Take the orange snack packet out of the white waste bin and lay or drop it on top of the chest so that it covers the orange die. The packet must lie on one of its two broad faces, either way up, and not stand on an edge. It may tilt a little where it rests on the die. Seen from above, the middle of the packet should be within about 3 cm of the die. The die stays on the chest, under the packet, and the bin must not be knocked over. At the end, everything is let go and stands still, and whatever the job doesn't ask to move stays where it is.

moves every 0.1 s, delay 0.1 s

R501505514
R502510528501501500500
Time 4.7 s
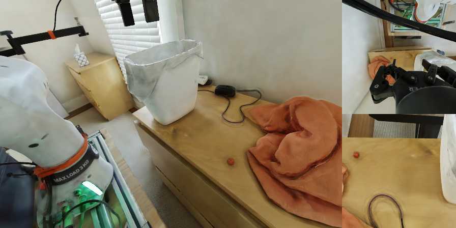C538 R485509327497600492439505579089e378455287

R504514542
R503512537
R504513539501503499500
R504513541502504499500
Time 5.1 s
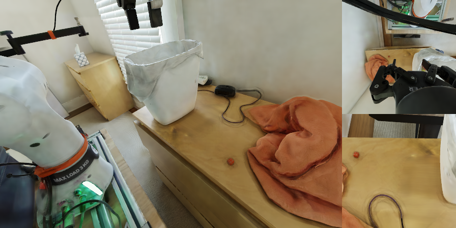C538 R486513337497600492439504579089e381453288

R504515546502504499500
R503512536502504499500
R503513538502504500500
R504513540502504500500
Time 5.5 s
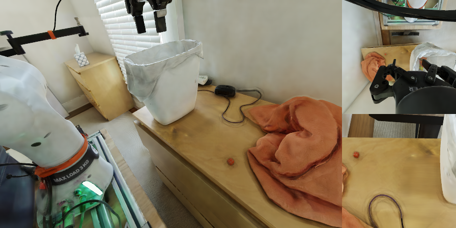C538 R487517348498600494441504580089e385450291

R504514546502504500500
R503511537501503500500
R504511539501503500500
R505510542502504500500
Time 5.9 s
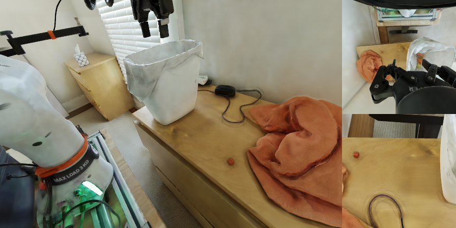C538 R487521358498600495442503581089e390448294

R506511548502504499500
R505507539502504500500
R506508540502503500500
R506509543502504500500
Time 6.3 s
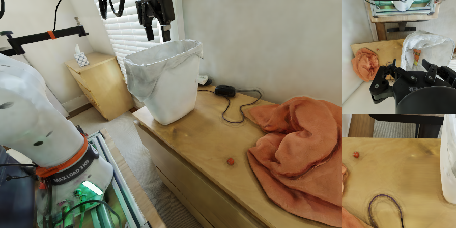C538 R488525369499600496443503582089e395445298

R507510549502504500500
R505508540501503500500
R505511540501503501500
R506515542502504501500
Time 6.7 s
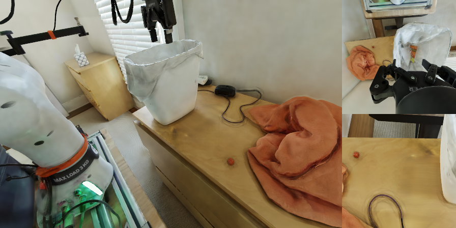C538 R489529380500600497444503583089e400443303

R506517544502504500500
R504514537502504500500
R503514532502503501500
R503512528502503501500
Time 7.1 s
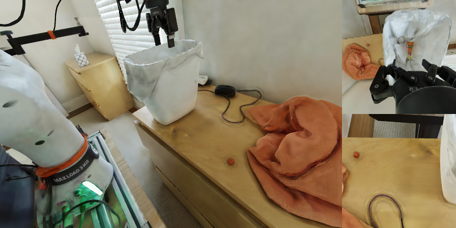C538 R490534389500600498446502584089e406442308

R504511525502503501500
R503510523502503500500
R502508521502503500500
R501506518501503500500
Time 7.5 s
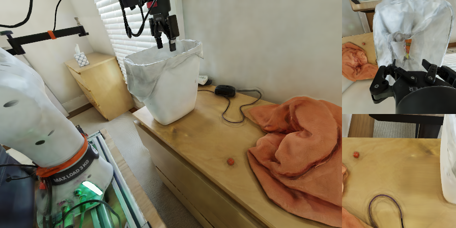C538 R491538394500600499447501585089e410441312

R501505516
R501504515
R502504515
R502504515
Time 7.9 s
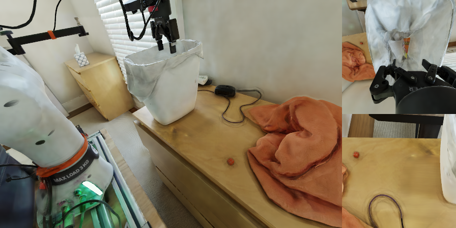C538 R491540397500600499447501585089e412441313

R502502512
R501500510
R501499508
R501498507
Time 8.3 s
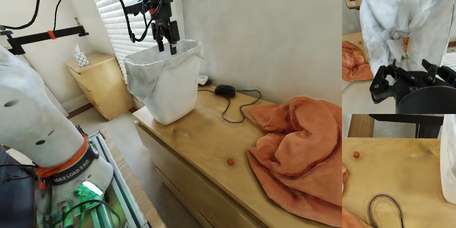C538 R491542398500600499447501585089e413441315

R501497507
R501497507
R501498506
R500499504
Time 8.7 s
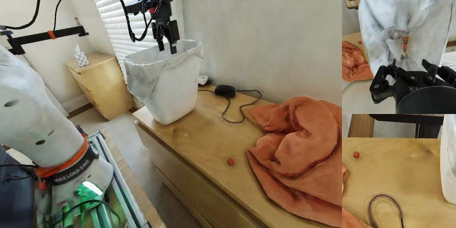C538 R492541400501600499448501586089e413441315

hold
hold
hold
hold
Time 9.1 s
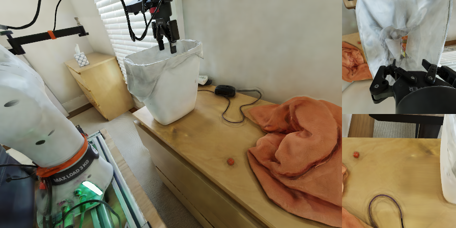C538 R491541400500600500449500586089e414441315

hold
R497514497501502500471
R494529495501503500471
R491543493500504500473
R491540491500503500483
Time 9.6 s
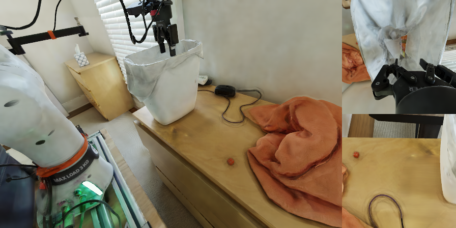C538 R491546401500600500451500587068e414441316

R491542491500503500473
R492542492500503500481
R491546492500503499482
R492538493500502499492
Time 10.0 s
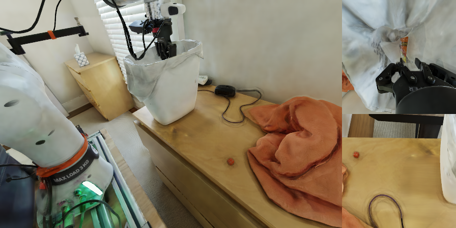C538 R489558400499600500454499589040e417441319

R494538493
R497535494
R498534494
R499531494
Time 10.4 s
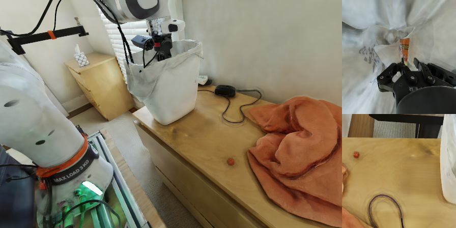C538 R488569399499600501455499589040e421441322

R499524494
R499520494
R499516494
R499515494
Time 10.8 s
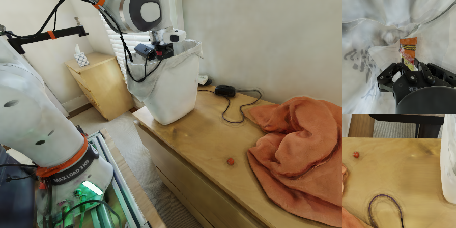C538 R488575399498600502456498590040e424442324

R499514494
R499514494498498498500
R499514494498498498500
R499514494498498498500
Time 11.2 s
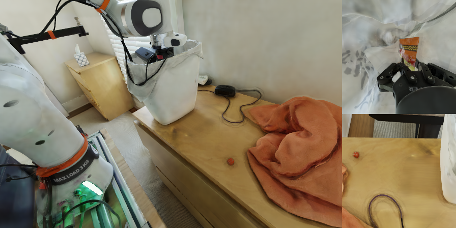C538 R488578400498600502456498590040e426442326

R499511493498498498500
R499508493498498498500
R498506493498498498500
R498504494498498498500
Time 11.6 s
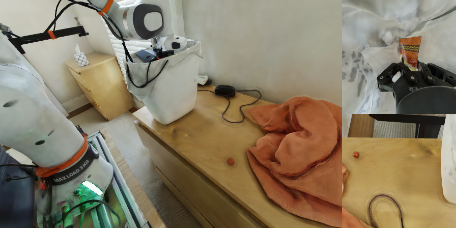C538 R488580399498600501456498590040e427443327

R498504494
R498504494
R498503494
R498502495
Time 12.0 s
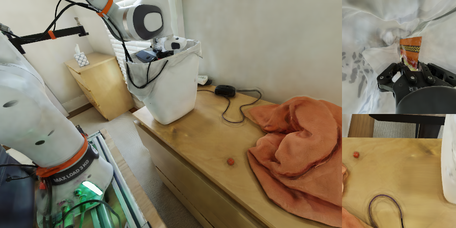C538 R488580399499600500454500589040e427443327

R499501497
hold
hold
R501498500
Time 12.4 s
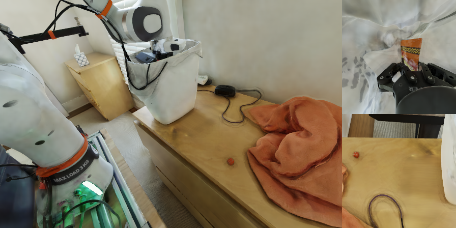C538 R487581398500600500454500589040e427443327

R501498500
R500498500
R500498500
R500498500
R500498500
R500498500
R500498500
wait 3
R501500497500500500460
R502500494500500500460
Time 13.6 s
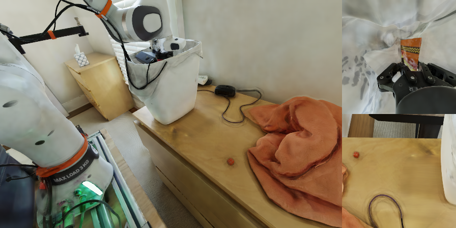C538 R488581398500600500454500589038e427443327

R503500493500500500463
R502501494500500500472
R502501495500500500481
R500502496500500501487
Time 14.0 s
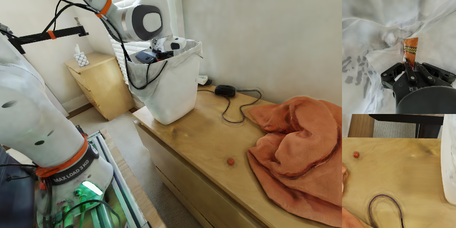C538 R488580397501600500455500589010e426442326

R500503497500499501491
R500503497500499501491
R500503497500499501491
R500503498
R500503498
R500503498
R500503498
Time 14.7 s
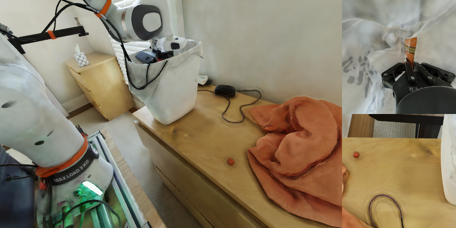C538 R488580397501600500454500589010e426442326

R500503498
R499503499
R499503499
R499502500
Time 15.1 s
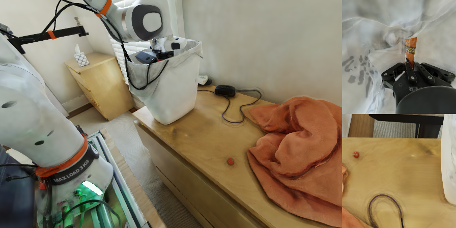C538 R489580396501600500454500589009e425442325

R499502500
R499479500
R499456500
R498434500
R499416503
R498409504
R497408504
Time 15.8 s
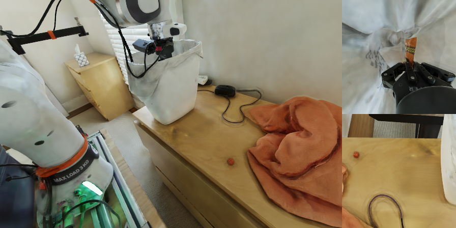C538 R489562395501600499454501589009e417441319

R497411501501501501491
R498413500500502501491
R500415497498504502491
R502417495496505502491
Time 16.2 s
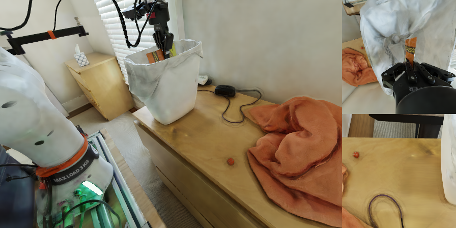C538 R489538394502600499455502589009e408441311

R506421490495507502491
R511426484494509501491
R519438474493510500491
R524448466492510499491
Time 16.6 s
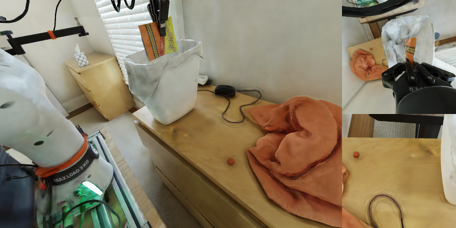C538 R491518389500600495460505591010e405442309

R526463461492510499491
R527475459493509499491
R525483460494508499491
R524488459494507499491
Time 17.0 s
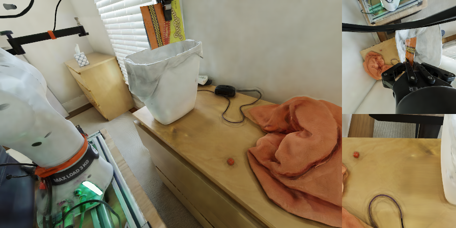C538 R498510376499599489468510594010e405442308

R524489458494506499491
R524490457494505499491
R518490469495504499491
R518490469496504499491
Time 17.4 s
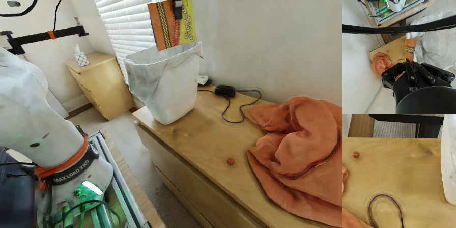C538 R505510364499599485473514595010e406442308

R519491467495504499491
R522491461495504499491
R517492469496503499491
R518497469495503500491
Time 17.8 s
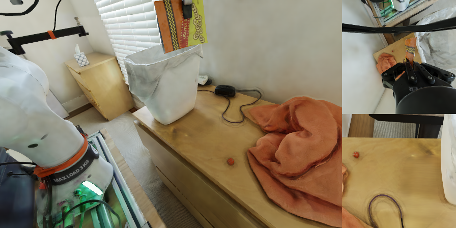C538 R510510354499598482477517596009e406442308

R519501467494504499491
R520504466494504499491
R522513465494505499491
R523520466494505499491
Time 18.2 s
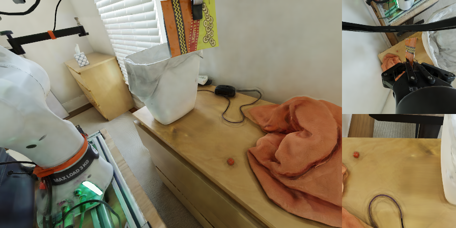C538 R514511343498597478481522596009e407441308

R523523470495504498491
R523529473495504498491
R521533476495504497491
R521537477494505497491
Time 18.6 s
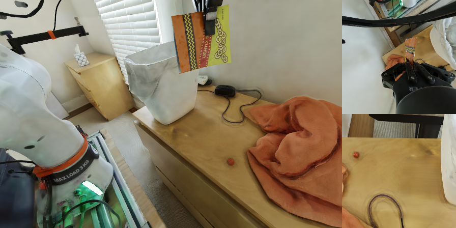C538 R518520334497596474485525596009e409441309

R520539478494505496491
R520540479494506496491
R519540480495507496491
R516528486496506496491
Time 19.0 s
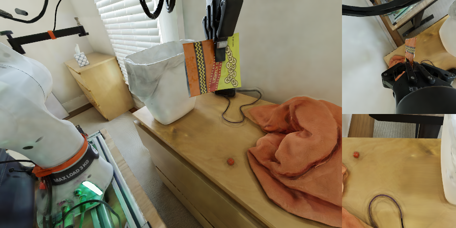C538 R522533327497595470489530595009e413441310

R516529486496506496491
R518530485495506495491
R519535482494506495491
R517528486495505496491
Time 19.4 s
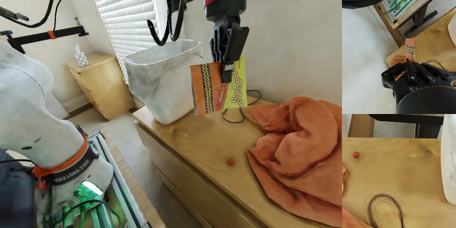C538 R524542322497594467493533594009e417441312

R517530485495505496491
R519531484495506496491
R519534482495506495491
R518528486496505496491
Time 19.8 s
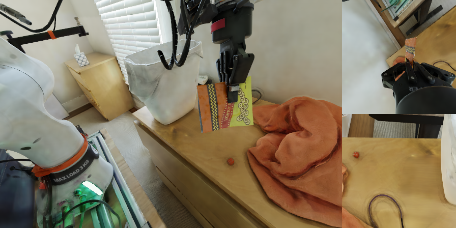C538 R527552317497593463497537593009e423441313

R517526488496505496491
R516521490496504496491
R516518491497504496491
R515516492497504496491
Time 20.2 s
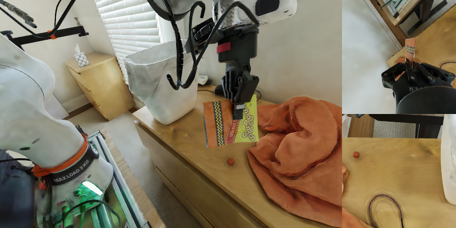C538 R529560313496592461500539592009e428442315

R514513493497504496491
R513510494497503496491
R513509495497503497491
R512508496498502497491
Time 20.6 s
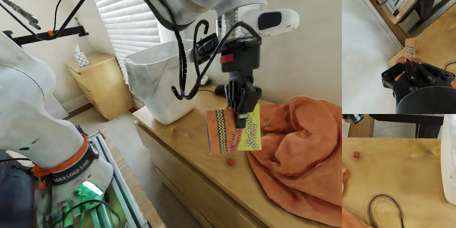C538 R530564311496592460502540592009e432442315

R513507496498502496491
R513507495498502496491
R512505496498502496491
R511503498498502497491
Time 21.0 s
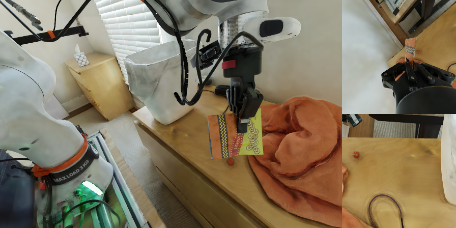C538 R531566310496591460502541591009e433443316

R510501499498502497491
R510499500498502497491
R510498500498502496491
R510498500498502496491
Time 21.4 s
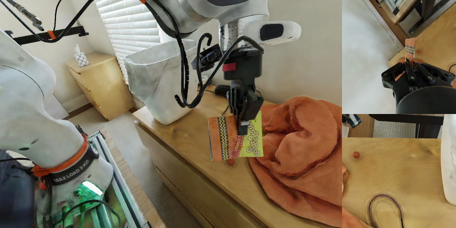C538 R531567309496591459503541591009e434443316

R509498501499501497491
R507499501
R506499502
R504499501
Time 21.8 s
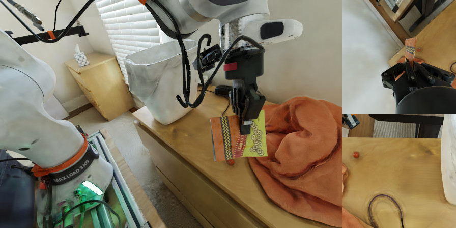C538 R533567309498591458505542591009e434443316

R502500501
hold
hold
hold
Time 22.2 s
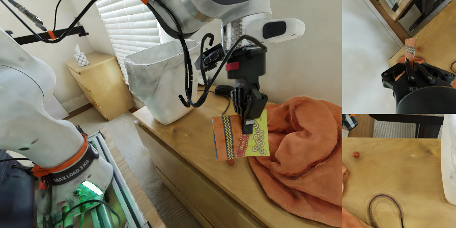C538 R533567309498591458505542591009e437443317

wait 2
R501514505
R502528508
R503541511
R503547512
R502546511
R502539509
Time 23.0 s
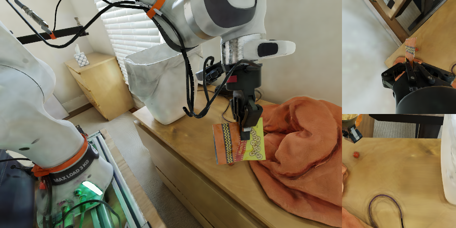C538 R534579313498591458505542591009e443445319

R502530507
R503518505
R503513504
R503511504
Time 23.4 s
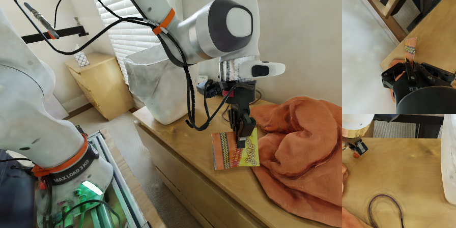C538 R534587315498591458505542591009e449448321

R502511503
R502511503
R501511503
R501510503
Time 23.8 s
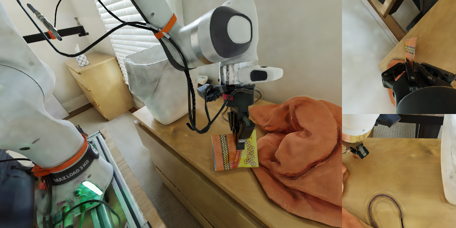C538 R535590315498591458505542591009e451449322

R501510503
R501509503
R501509503
R501508502
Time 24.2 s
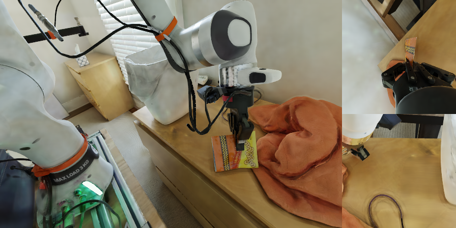C538 R535590316498591458505542590009e452450322

R501508502
R501508502
R501508502
R501507502
R501507502
R501507502
R501507502500500500518
R501507502500500500518
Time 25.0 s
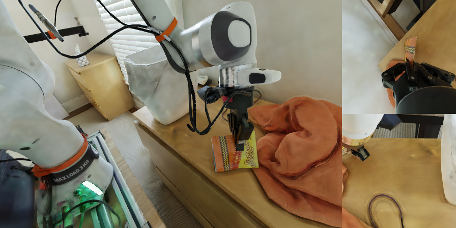C538 R535591316498591458505542590010e453450323

R501507502500500500517
R501504501500500500509
hold
R501496499
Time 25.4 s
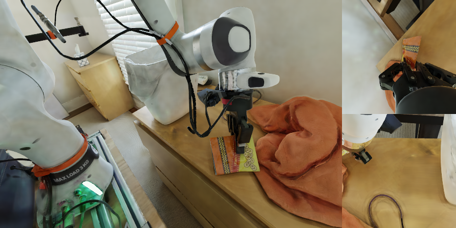C538 R535594316498591458505542591027e454451323

R500495499
R499496499
R498497499
R498497499
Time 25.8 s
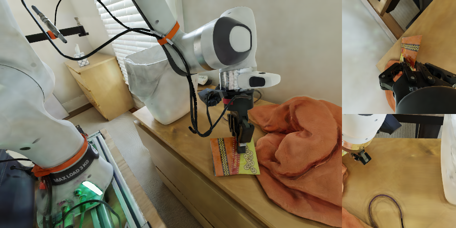C538 R536593316498591458505542591027e454451323

R498497499
R498485504500500500505
R498474509500500500505
R497462515500500501511
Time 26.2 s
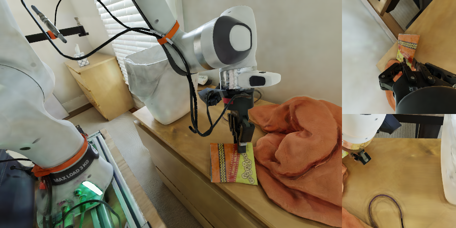C538 R536591317499591458505542591032e452450323

R496455520500500501507
R495447526501501502540
R494443529501501503540
R494458522502500503540
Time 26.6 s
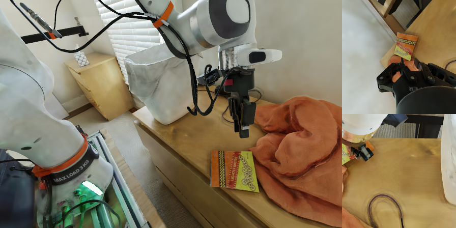C538 R537577323500590456507544590051e446447322

R494475514502499504538
R493492506502499504529
R493501503502499505521
R494504503502499505512
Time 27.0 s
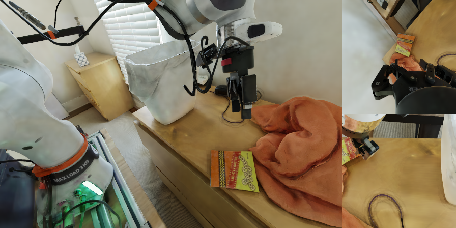C538 R537570325501590456507544590086e441445321

R494504503502499505500
R496503503502500504500
R498503502
R500502501
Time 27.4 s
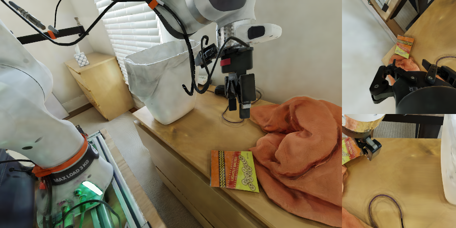C538 R535571326498591458505542591089e441445321

R502501500
R503501500
R503500500
hold
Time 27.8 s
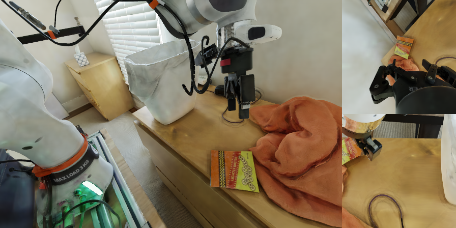C538 R535571326497591458505542591089e442445322

hold
hold
hold
hold
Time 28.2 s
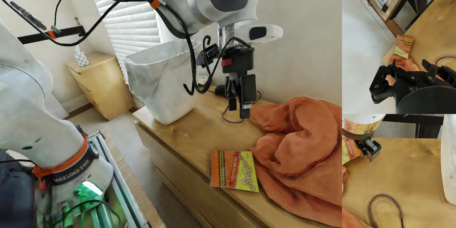C538 R536571326497591458505542591089e443446322

R495506499497505504492
R491513500494509509492
R490519501491513512486
R492523504490515514492
R493526505488517514485
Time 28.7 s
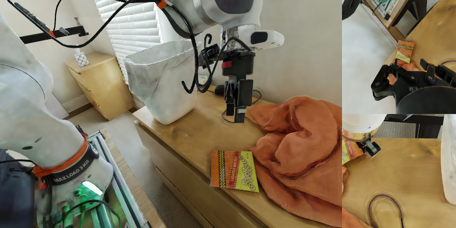C538 R531574325483587454508548587073e449449324

R494526506488518514492
R495526506487518513485
R495525505487517513492
R495524504487517513486
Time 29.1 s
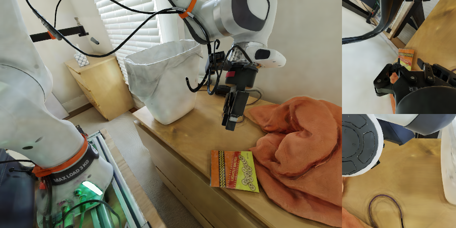C538 R527581326461577450513558580056e462457330

R495524504486517513492
R498526501488515510490
R501527498490512507500
R503523496492508504500
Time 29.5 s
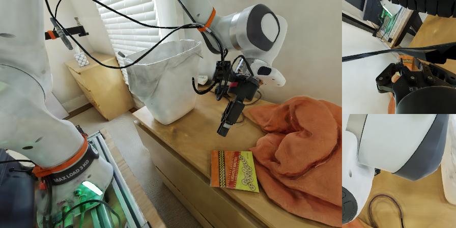C538 R524588326444566450514567573044e472467334

R503519495494506501500
R504515495495504499500
R503511495496503497500
R503509495496503497500
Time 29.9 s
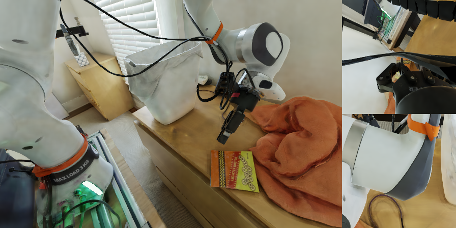C538 R524594325440563450513569571044e477473336

R503509495497502497500
R504510496497502496500
R504512495497502496500
R504511496497502496500
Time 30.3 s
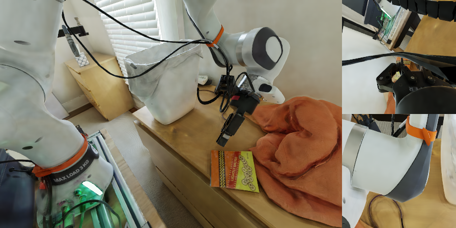C538 R523595325439562450513570570044e478474336

R505510496498502496500
R506507497498502495500
R506506498498502495500
R506504498498502495500
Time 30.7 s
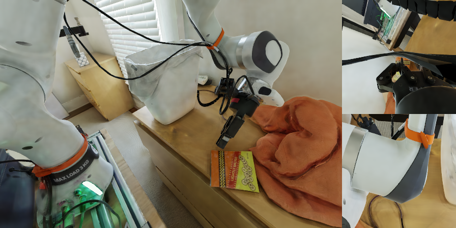C538 R523597324439562450513570570044e479475336

R505504498498501495500
R504503498498501496500
R502502498498501497500
hold
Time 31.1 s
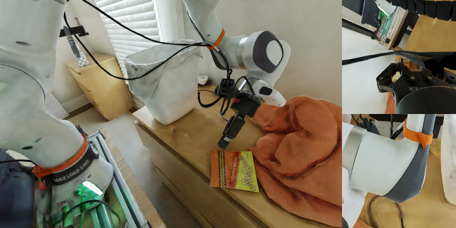C538 R525598324440563451517570569044e479475336

hold
hold
R498500500
R498500500
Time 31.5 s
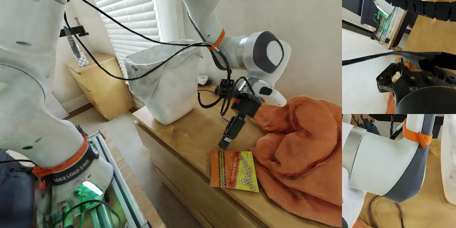C538 R525598324441563450518571569044e479475336

hold
hold
hold
hold
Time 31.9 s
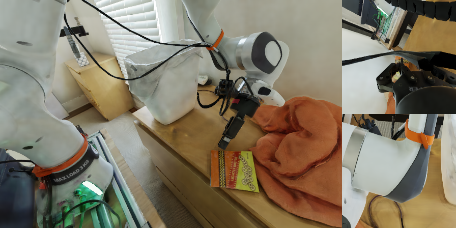C538 R524598324441563450518571568044e479475336

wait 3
R498504492
R495509486
R494509480
R494507478
R495503480
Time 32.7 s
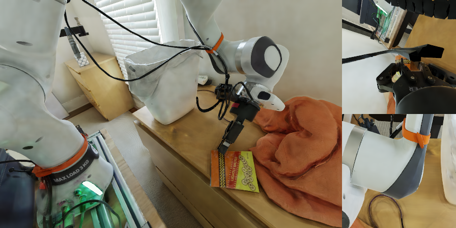C538 R523601320441563450518571568044e479475336

R497500484
R498495489
R499491493
R499486494502498501500
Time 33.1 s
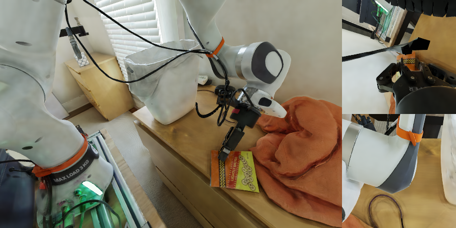C538 R522602317440563450519572567044e479475335

R499482493502498501500
R497476490502498501500
R496471487502498502500
R496467487502498502492
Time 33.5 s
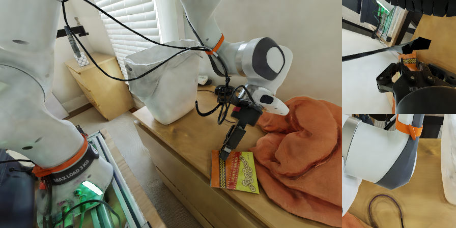C538 R523598315442563449519571567044e477472334

R496465489502498503492
R496472492502499503460
R495480495501499503464
R495488496501499503467
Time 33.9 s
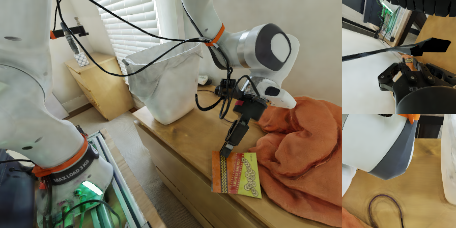C538 R523591313442564450520571568024e474469333

R495492496501498503477
R495493496501498503486
R497493496501498503495
R497492497
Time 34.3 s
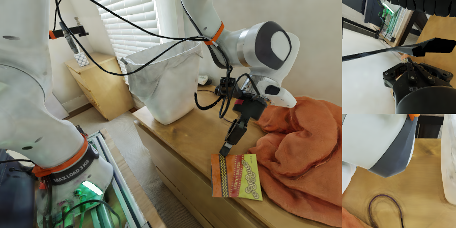C538 R522591313441564450518571568000e474468332

R499494498
R499496500
hold
hold
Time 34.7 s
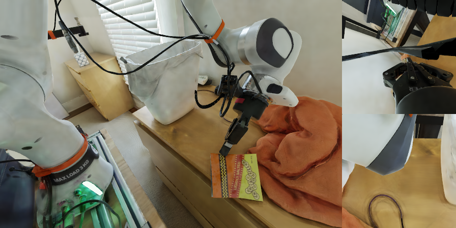C538 R522589312441563450517571569000e473467332

hold
hold
hold
hold
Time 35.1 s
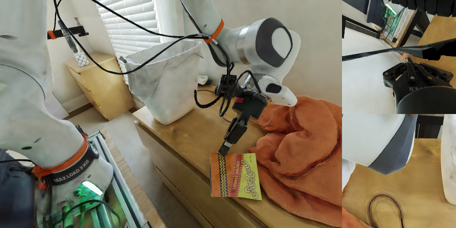C538 R521589312441563450516570569000e473467332

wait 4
R501501503
R501501506
R502501512
R503501517
R504501521
R505501522
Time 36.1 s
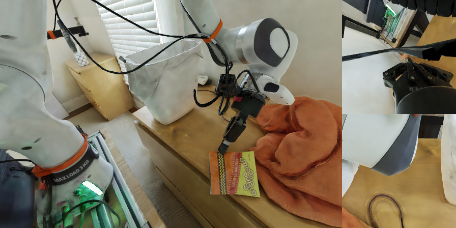C538 R521589315442563449515570570000e473467332

R505502521
R504503519
R504504518499503500500
R504505518499504500500
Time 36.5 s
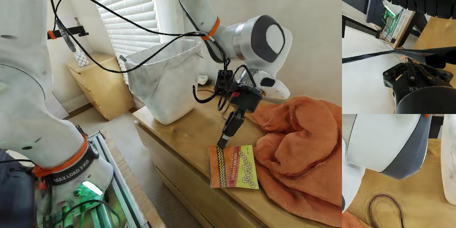C538 R522588319443563448515570570001e473467333

R504506517499504500500
R503506516499504500500
R503506516499503500500
R503506514500503501500
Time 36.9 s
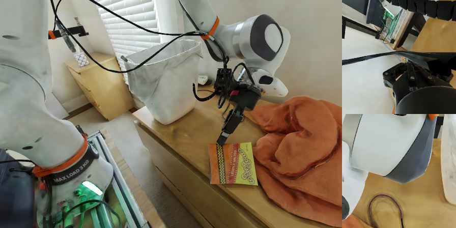C538 R522588321443563448515571569001e473468334

R503506512500503501500
R502506511500504501500
R502506509500504500500
R502505509500504500500
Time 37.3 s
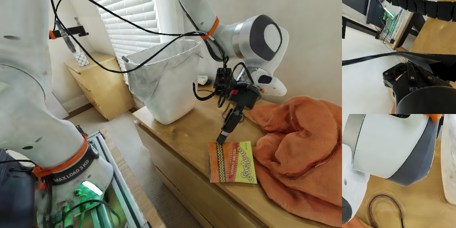C538 R522589322442563449515570569001e474469334

R503504507
R502503504
R502502501
hold
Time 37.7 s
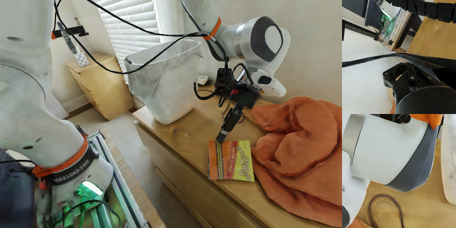C538 R523590324441563450517570569001e475470335

hold
hold
hold
hold
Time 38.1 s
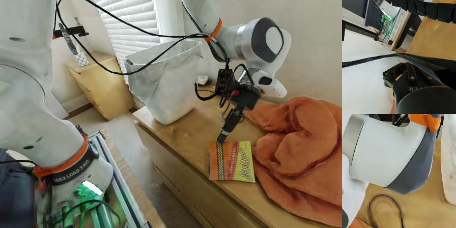C538 R523590324441563450518571569001e475470336

hold
hold
hold
hold
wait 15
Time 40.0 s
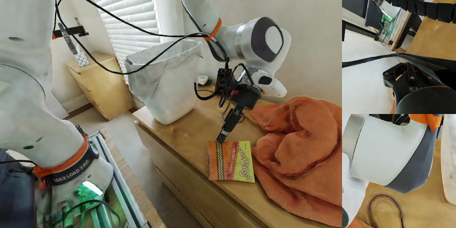C538 R523590324441563450517571568001e475470336

hold
R501504503
R501508505
R502511507
R502515508
R503516507500500500517
R504517506500500500517
R506516507500500499531
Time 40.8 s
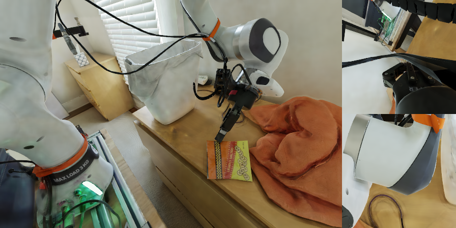C538 R522591325440563450516571569012e475471336

R507514508500500499522
R509509514500500499524
R510505519500500499515
R511490520500501499520
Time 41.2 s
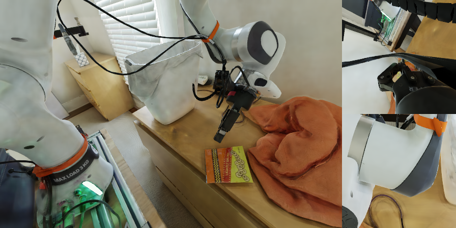C538 R522592327441563450516570569045e475471337

R511477518499501499511
R512471512501499495518
R513469508504496491509
R513472502506493486513
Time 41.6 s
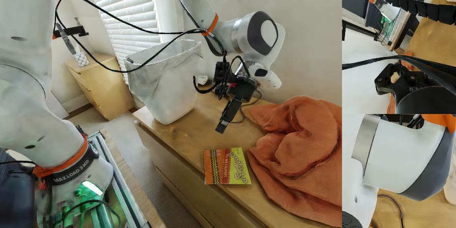C538 R525585332443565450517569570064e472468337

R512476497508490483506
R511480492509488481512
R509481490509486481507
R509481489510486481512
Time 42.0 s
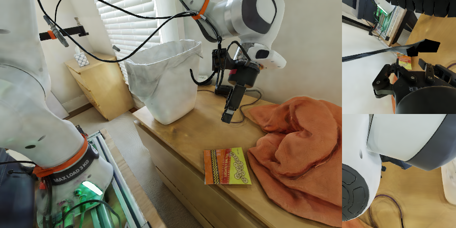C538 R529578332459578452523559577077e462459333

R509481489510485481506
R510481489510485480511
R511481488510485480506
R507486489507489486505
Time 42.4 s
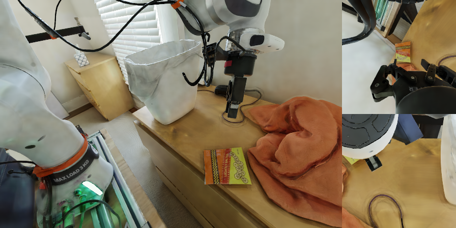C538 R532573331481588457523547585089e451450327

R503491491504492492500
R503496494502495496500
R506500495500496497500
R508502496500496498500
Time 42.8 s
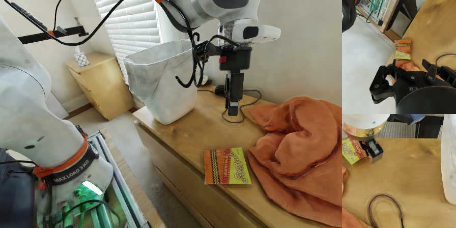C538 R531570330488591460523542588089e443446323

R509502495499497498500
R508501496
R506500497
R504501499
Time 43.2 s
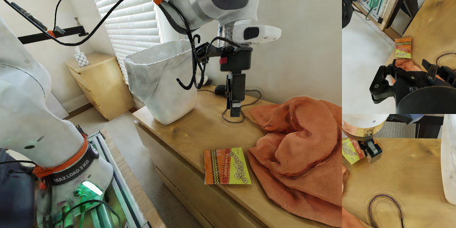C538 R533571328490591459521542588089e443446323

R502501500
hold
hold
hold
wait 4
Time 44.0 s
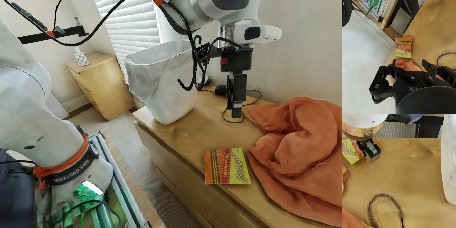C538 R533571328490591459521542588089e443446323

R502499501
R502499501
R502499501
hold
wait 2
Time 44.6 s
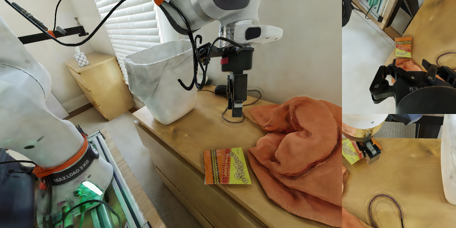C538 R533571328491591459521542588089e444446323

hold
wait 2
R492505492503494505487
R485510484506488509487
R477515476509483513476
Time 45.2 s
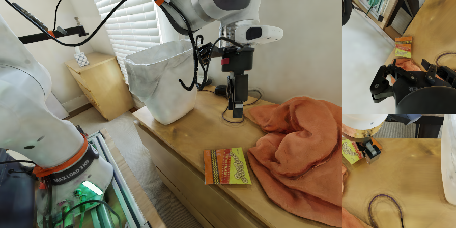C538 R533571327490591459515542589077e444446323

R472519473511482515486
R469519473513481515474
R468517475514481515482
R467515476514481514473
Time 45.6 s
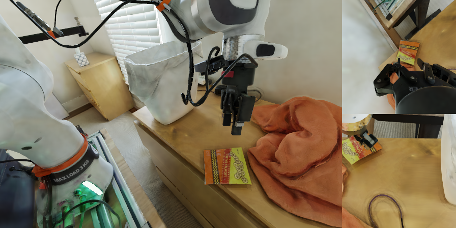C538 R527578318482591464491535593057e445446320

R466514477514481514479
R466513478514481514475
R467513478515481514484
R468514478515481513474
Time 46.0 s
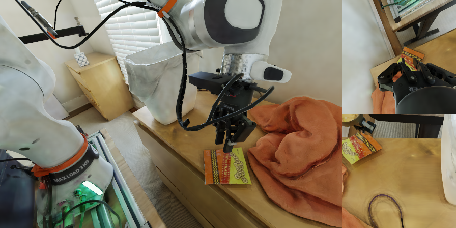C538 R519583310473591469467522592029e445446318

R468514478514481513480
R469521479513483512480
R469528480512485510489
R473536485509490507491
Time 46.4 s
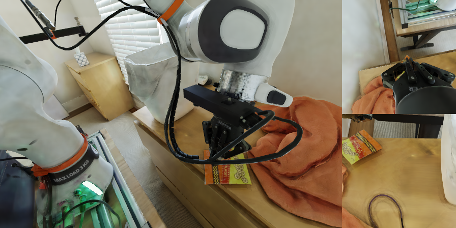C538 R512588302466590473448506585001e446447316

R477539490506495503500
R482537494504498501500
R486532496503500500500
R490521497
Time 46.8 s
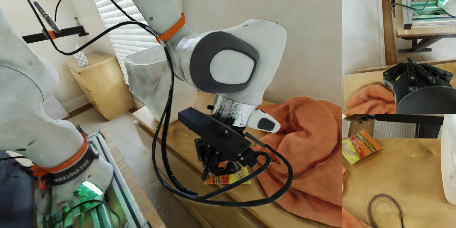C538 R506598299464590475444501583000e451449316

R492516497
R493513497
R493512497
R492511496
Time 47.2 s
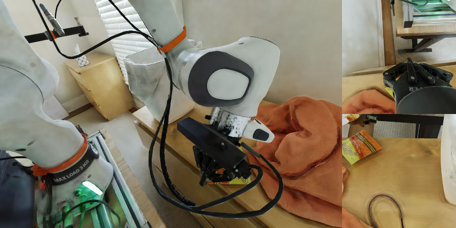C538 R505603299464590475444501583000e454450317

R492511496
R493510496
R493510496
R494509497
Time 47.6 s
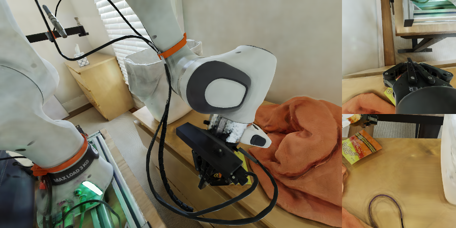C538 R504606298464590475444500583000e456451317

R494506497
R495503498
R495501498
R496500498
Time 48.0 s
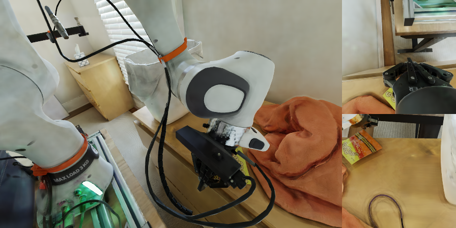C538 R504607298464590475444500583000e457452317

R496500498
R496499498
R496498499
R498497501
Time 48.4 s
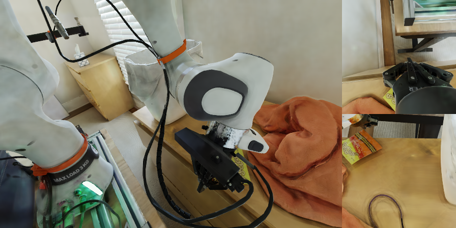C538 R503608297464590476445500583000e457452317

R499496502
R500496502
R500497502
R499498501
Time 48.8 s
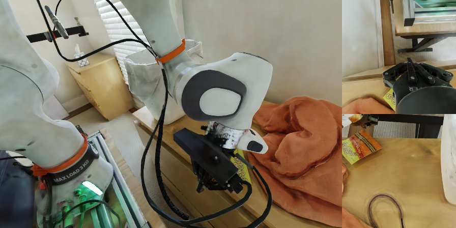C538 R503608297465591476444500583000e457452317

hold
hold
hold
hold
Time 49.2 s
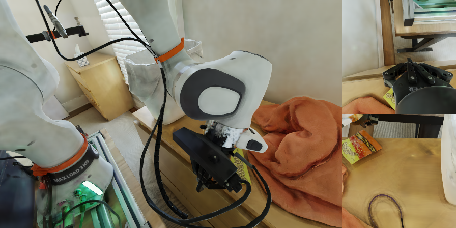C538 R503607297465591477445500583000e456451317

hold
R504501503
R507501505
R510501507
R513501508
R514501509
R514502509
R512502508
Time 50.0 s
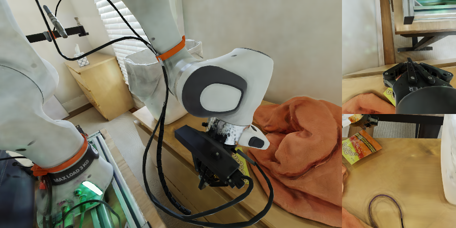C538 R505607299467591477444501583000e456451317

R511503508
R510503507
R510504507499500503500
R509504506499500503500
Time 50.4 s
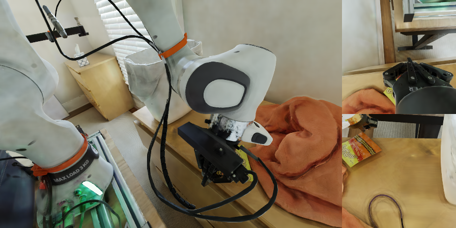C538 R507606300467592477444501583000e456451318

R508505505499500503500
R506505504499500503500
R505505503499500503500
R504505503499500503500
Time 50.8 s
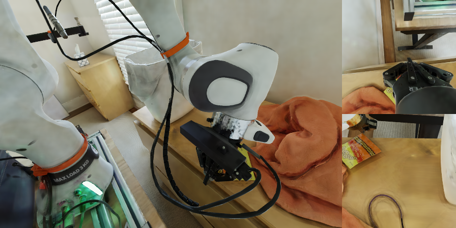C538 R508606301467592477444501583000e457452318

R504504503499500503500
R504504503
R503504502
R501503500
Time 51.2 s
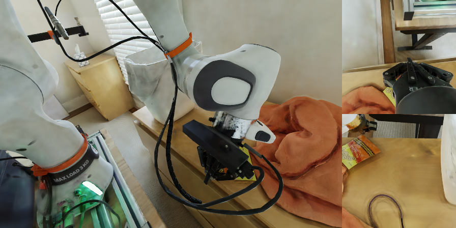C538 R509607302465591476444500583000e459453319

hold
hold
R499498499
R499497500
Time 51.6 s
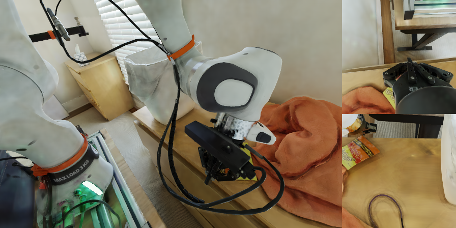C538 R510608302465590476444500583000e460454319

R499497500
R499498500
R499498500
R499498500
R499498500
R499498500
R499498500
R499498499
R498499499
R498499499
R498500499
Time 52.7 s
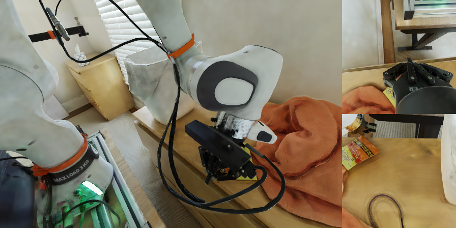C538 R510607302465591476444500583000e459453319

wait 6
R501499500
R501497500
R500494500
R499491499
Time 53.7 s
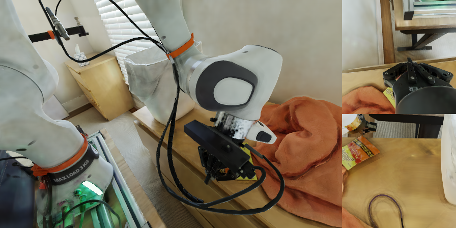C538 R510607302465591477444500583000e458453318

R501472501500500500514
R503455502500500500505
R508445507499502498511
R512443511498504496500
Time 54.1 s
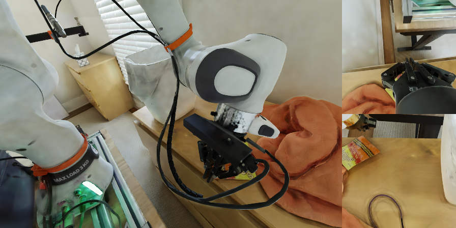C538 R510598302465591477445500584007e453450317

R517453518495510492519
R520464524492515489512
R522474529489519487523
R524480530488520486514
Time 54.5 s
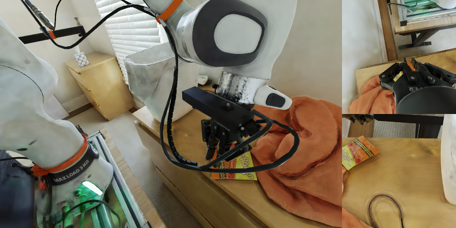C538 R515585307471593477457509590026e443445316

R526482529487521486525
R527482527486521485517
R528481525486521485523
R528481525486521485514
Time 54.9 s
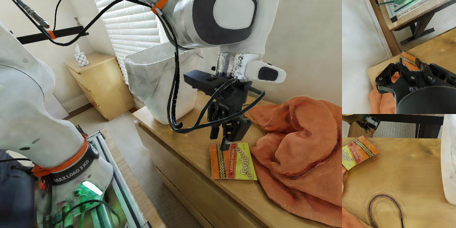C538 R521580316479594473479523595051e441445318

R527482524487520486525
R525484522488518487517
R522487518489515489510
R517492512492510493500
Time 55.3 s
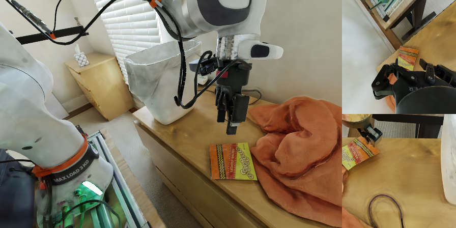C538 R527575323486593467502533594077e440445319

R516494509493508494512
R515496508493507495512
R515497508493507495510
R514497509493506496500
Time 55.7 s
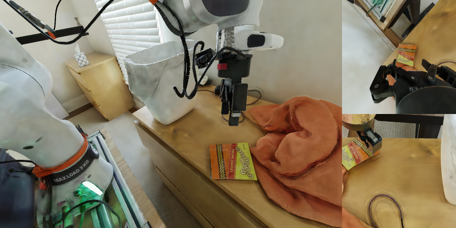C538 R529572325488593465511536593089e440445320

R514498509493506496500
R514499509493505496500
R515500509493505496500
R513502507494504497500
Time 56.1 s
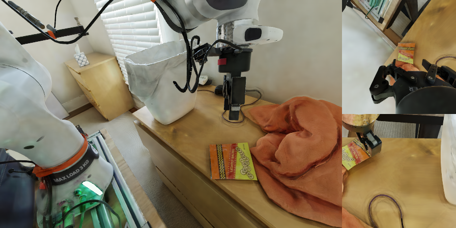C538 R530570327490592463519538591089e440445321

R511503506494502499500
R510504504495501500500
R510505503495500500500
R509505503496500500500
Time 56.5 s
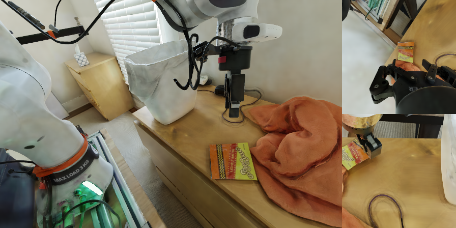C538 R531570328490592462521539590089e441445321

R509505503496500500500
R508505503497500500500
R506504502
R503502501
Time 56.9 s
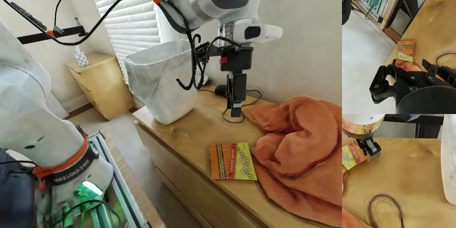C538 R533571328490591459521542588089e443446323

hold
hold
R499498499
R498498499
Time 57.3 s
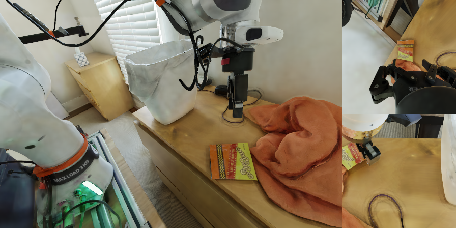C538 R534571329490591459521542588089e444446323

R498498499
R498498499
R498498499
R498498499
R498498499
R498499499
R498500499
R498501499
R498501499
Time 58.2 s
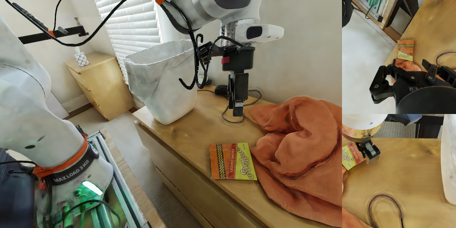C538 R534571329491591459521542588089e444446323

R498501499
hold
hold
hold
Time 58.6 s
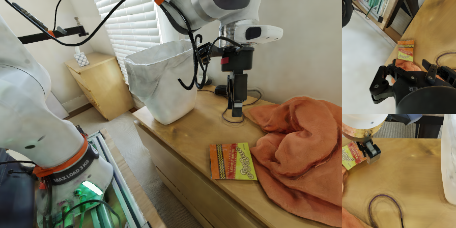C538 R533571328490591459521542588089e444446323

hold
hold
hold
hold
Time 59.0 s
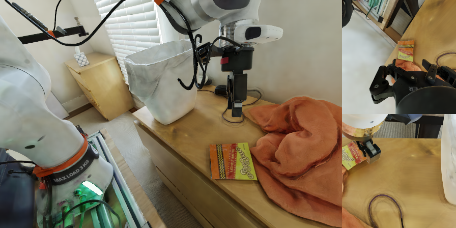C538 R533571328490591459521542588089e443446323

hold
hold
hold
hold
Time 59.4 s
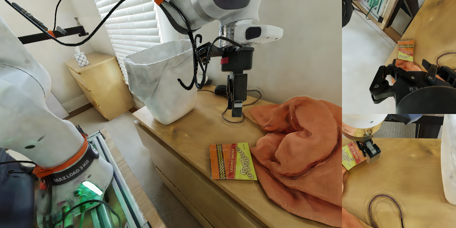C538 R533571328490591459521542588089e443446323

hold
hold
hold
hold
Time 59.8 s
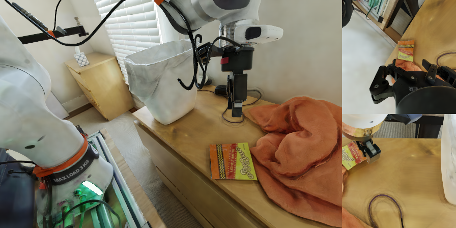C538 R533571328490591459521542588089e443446323

done
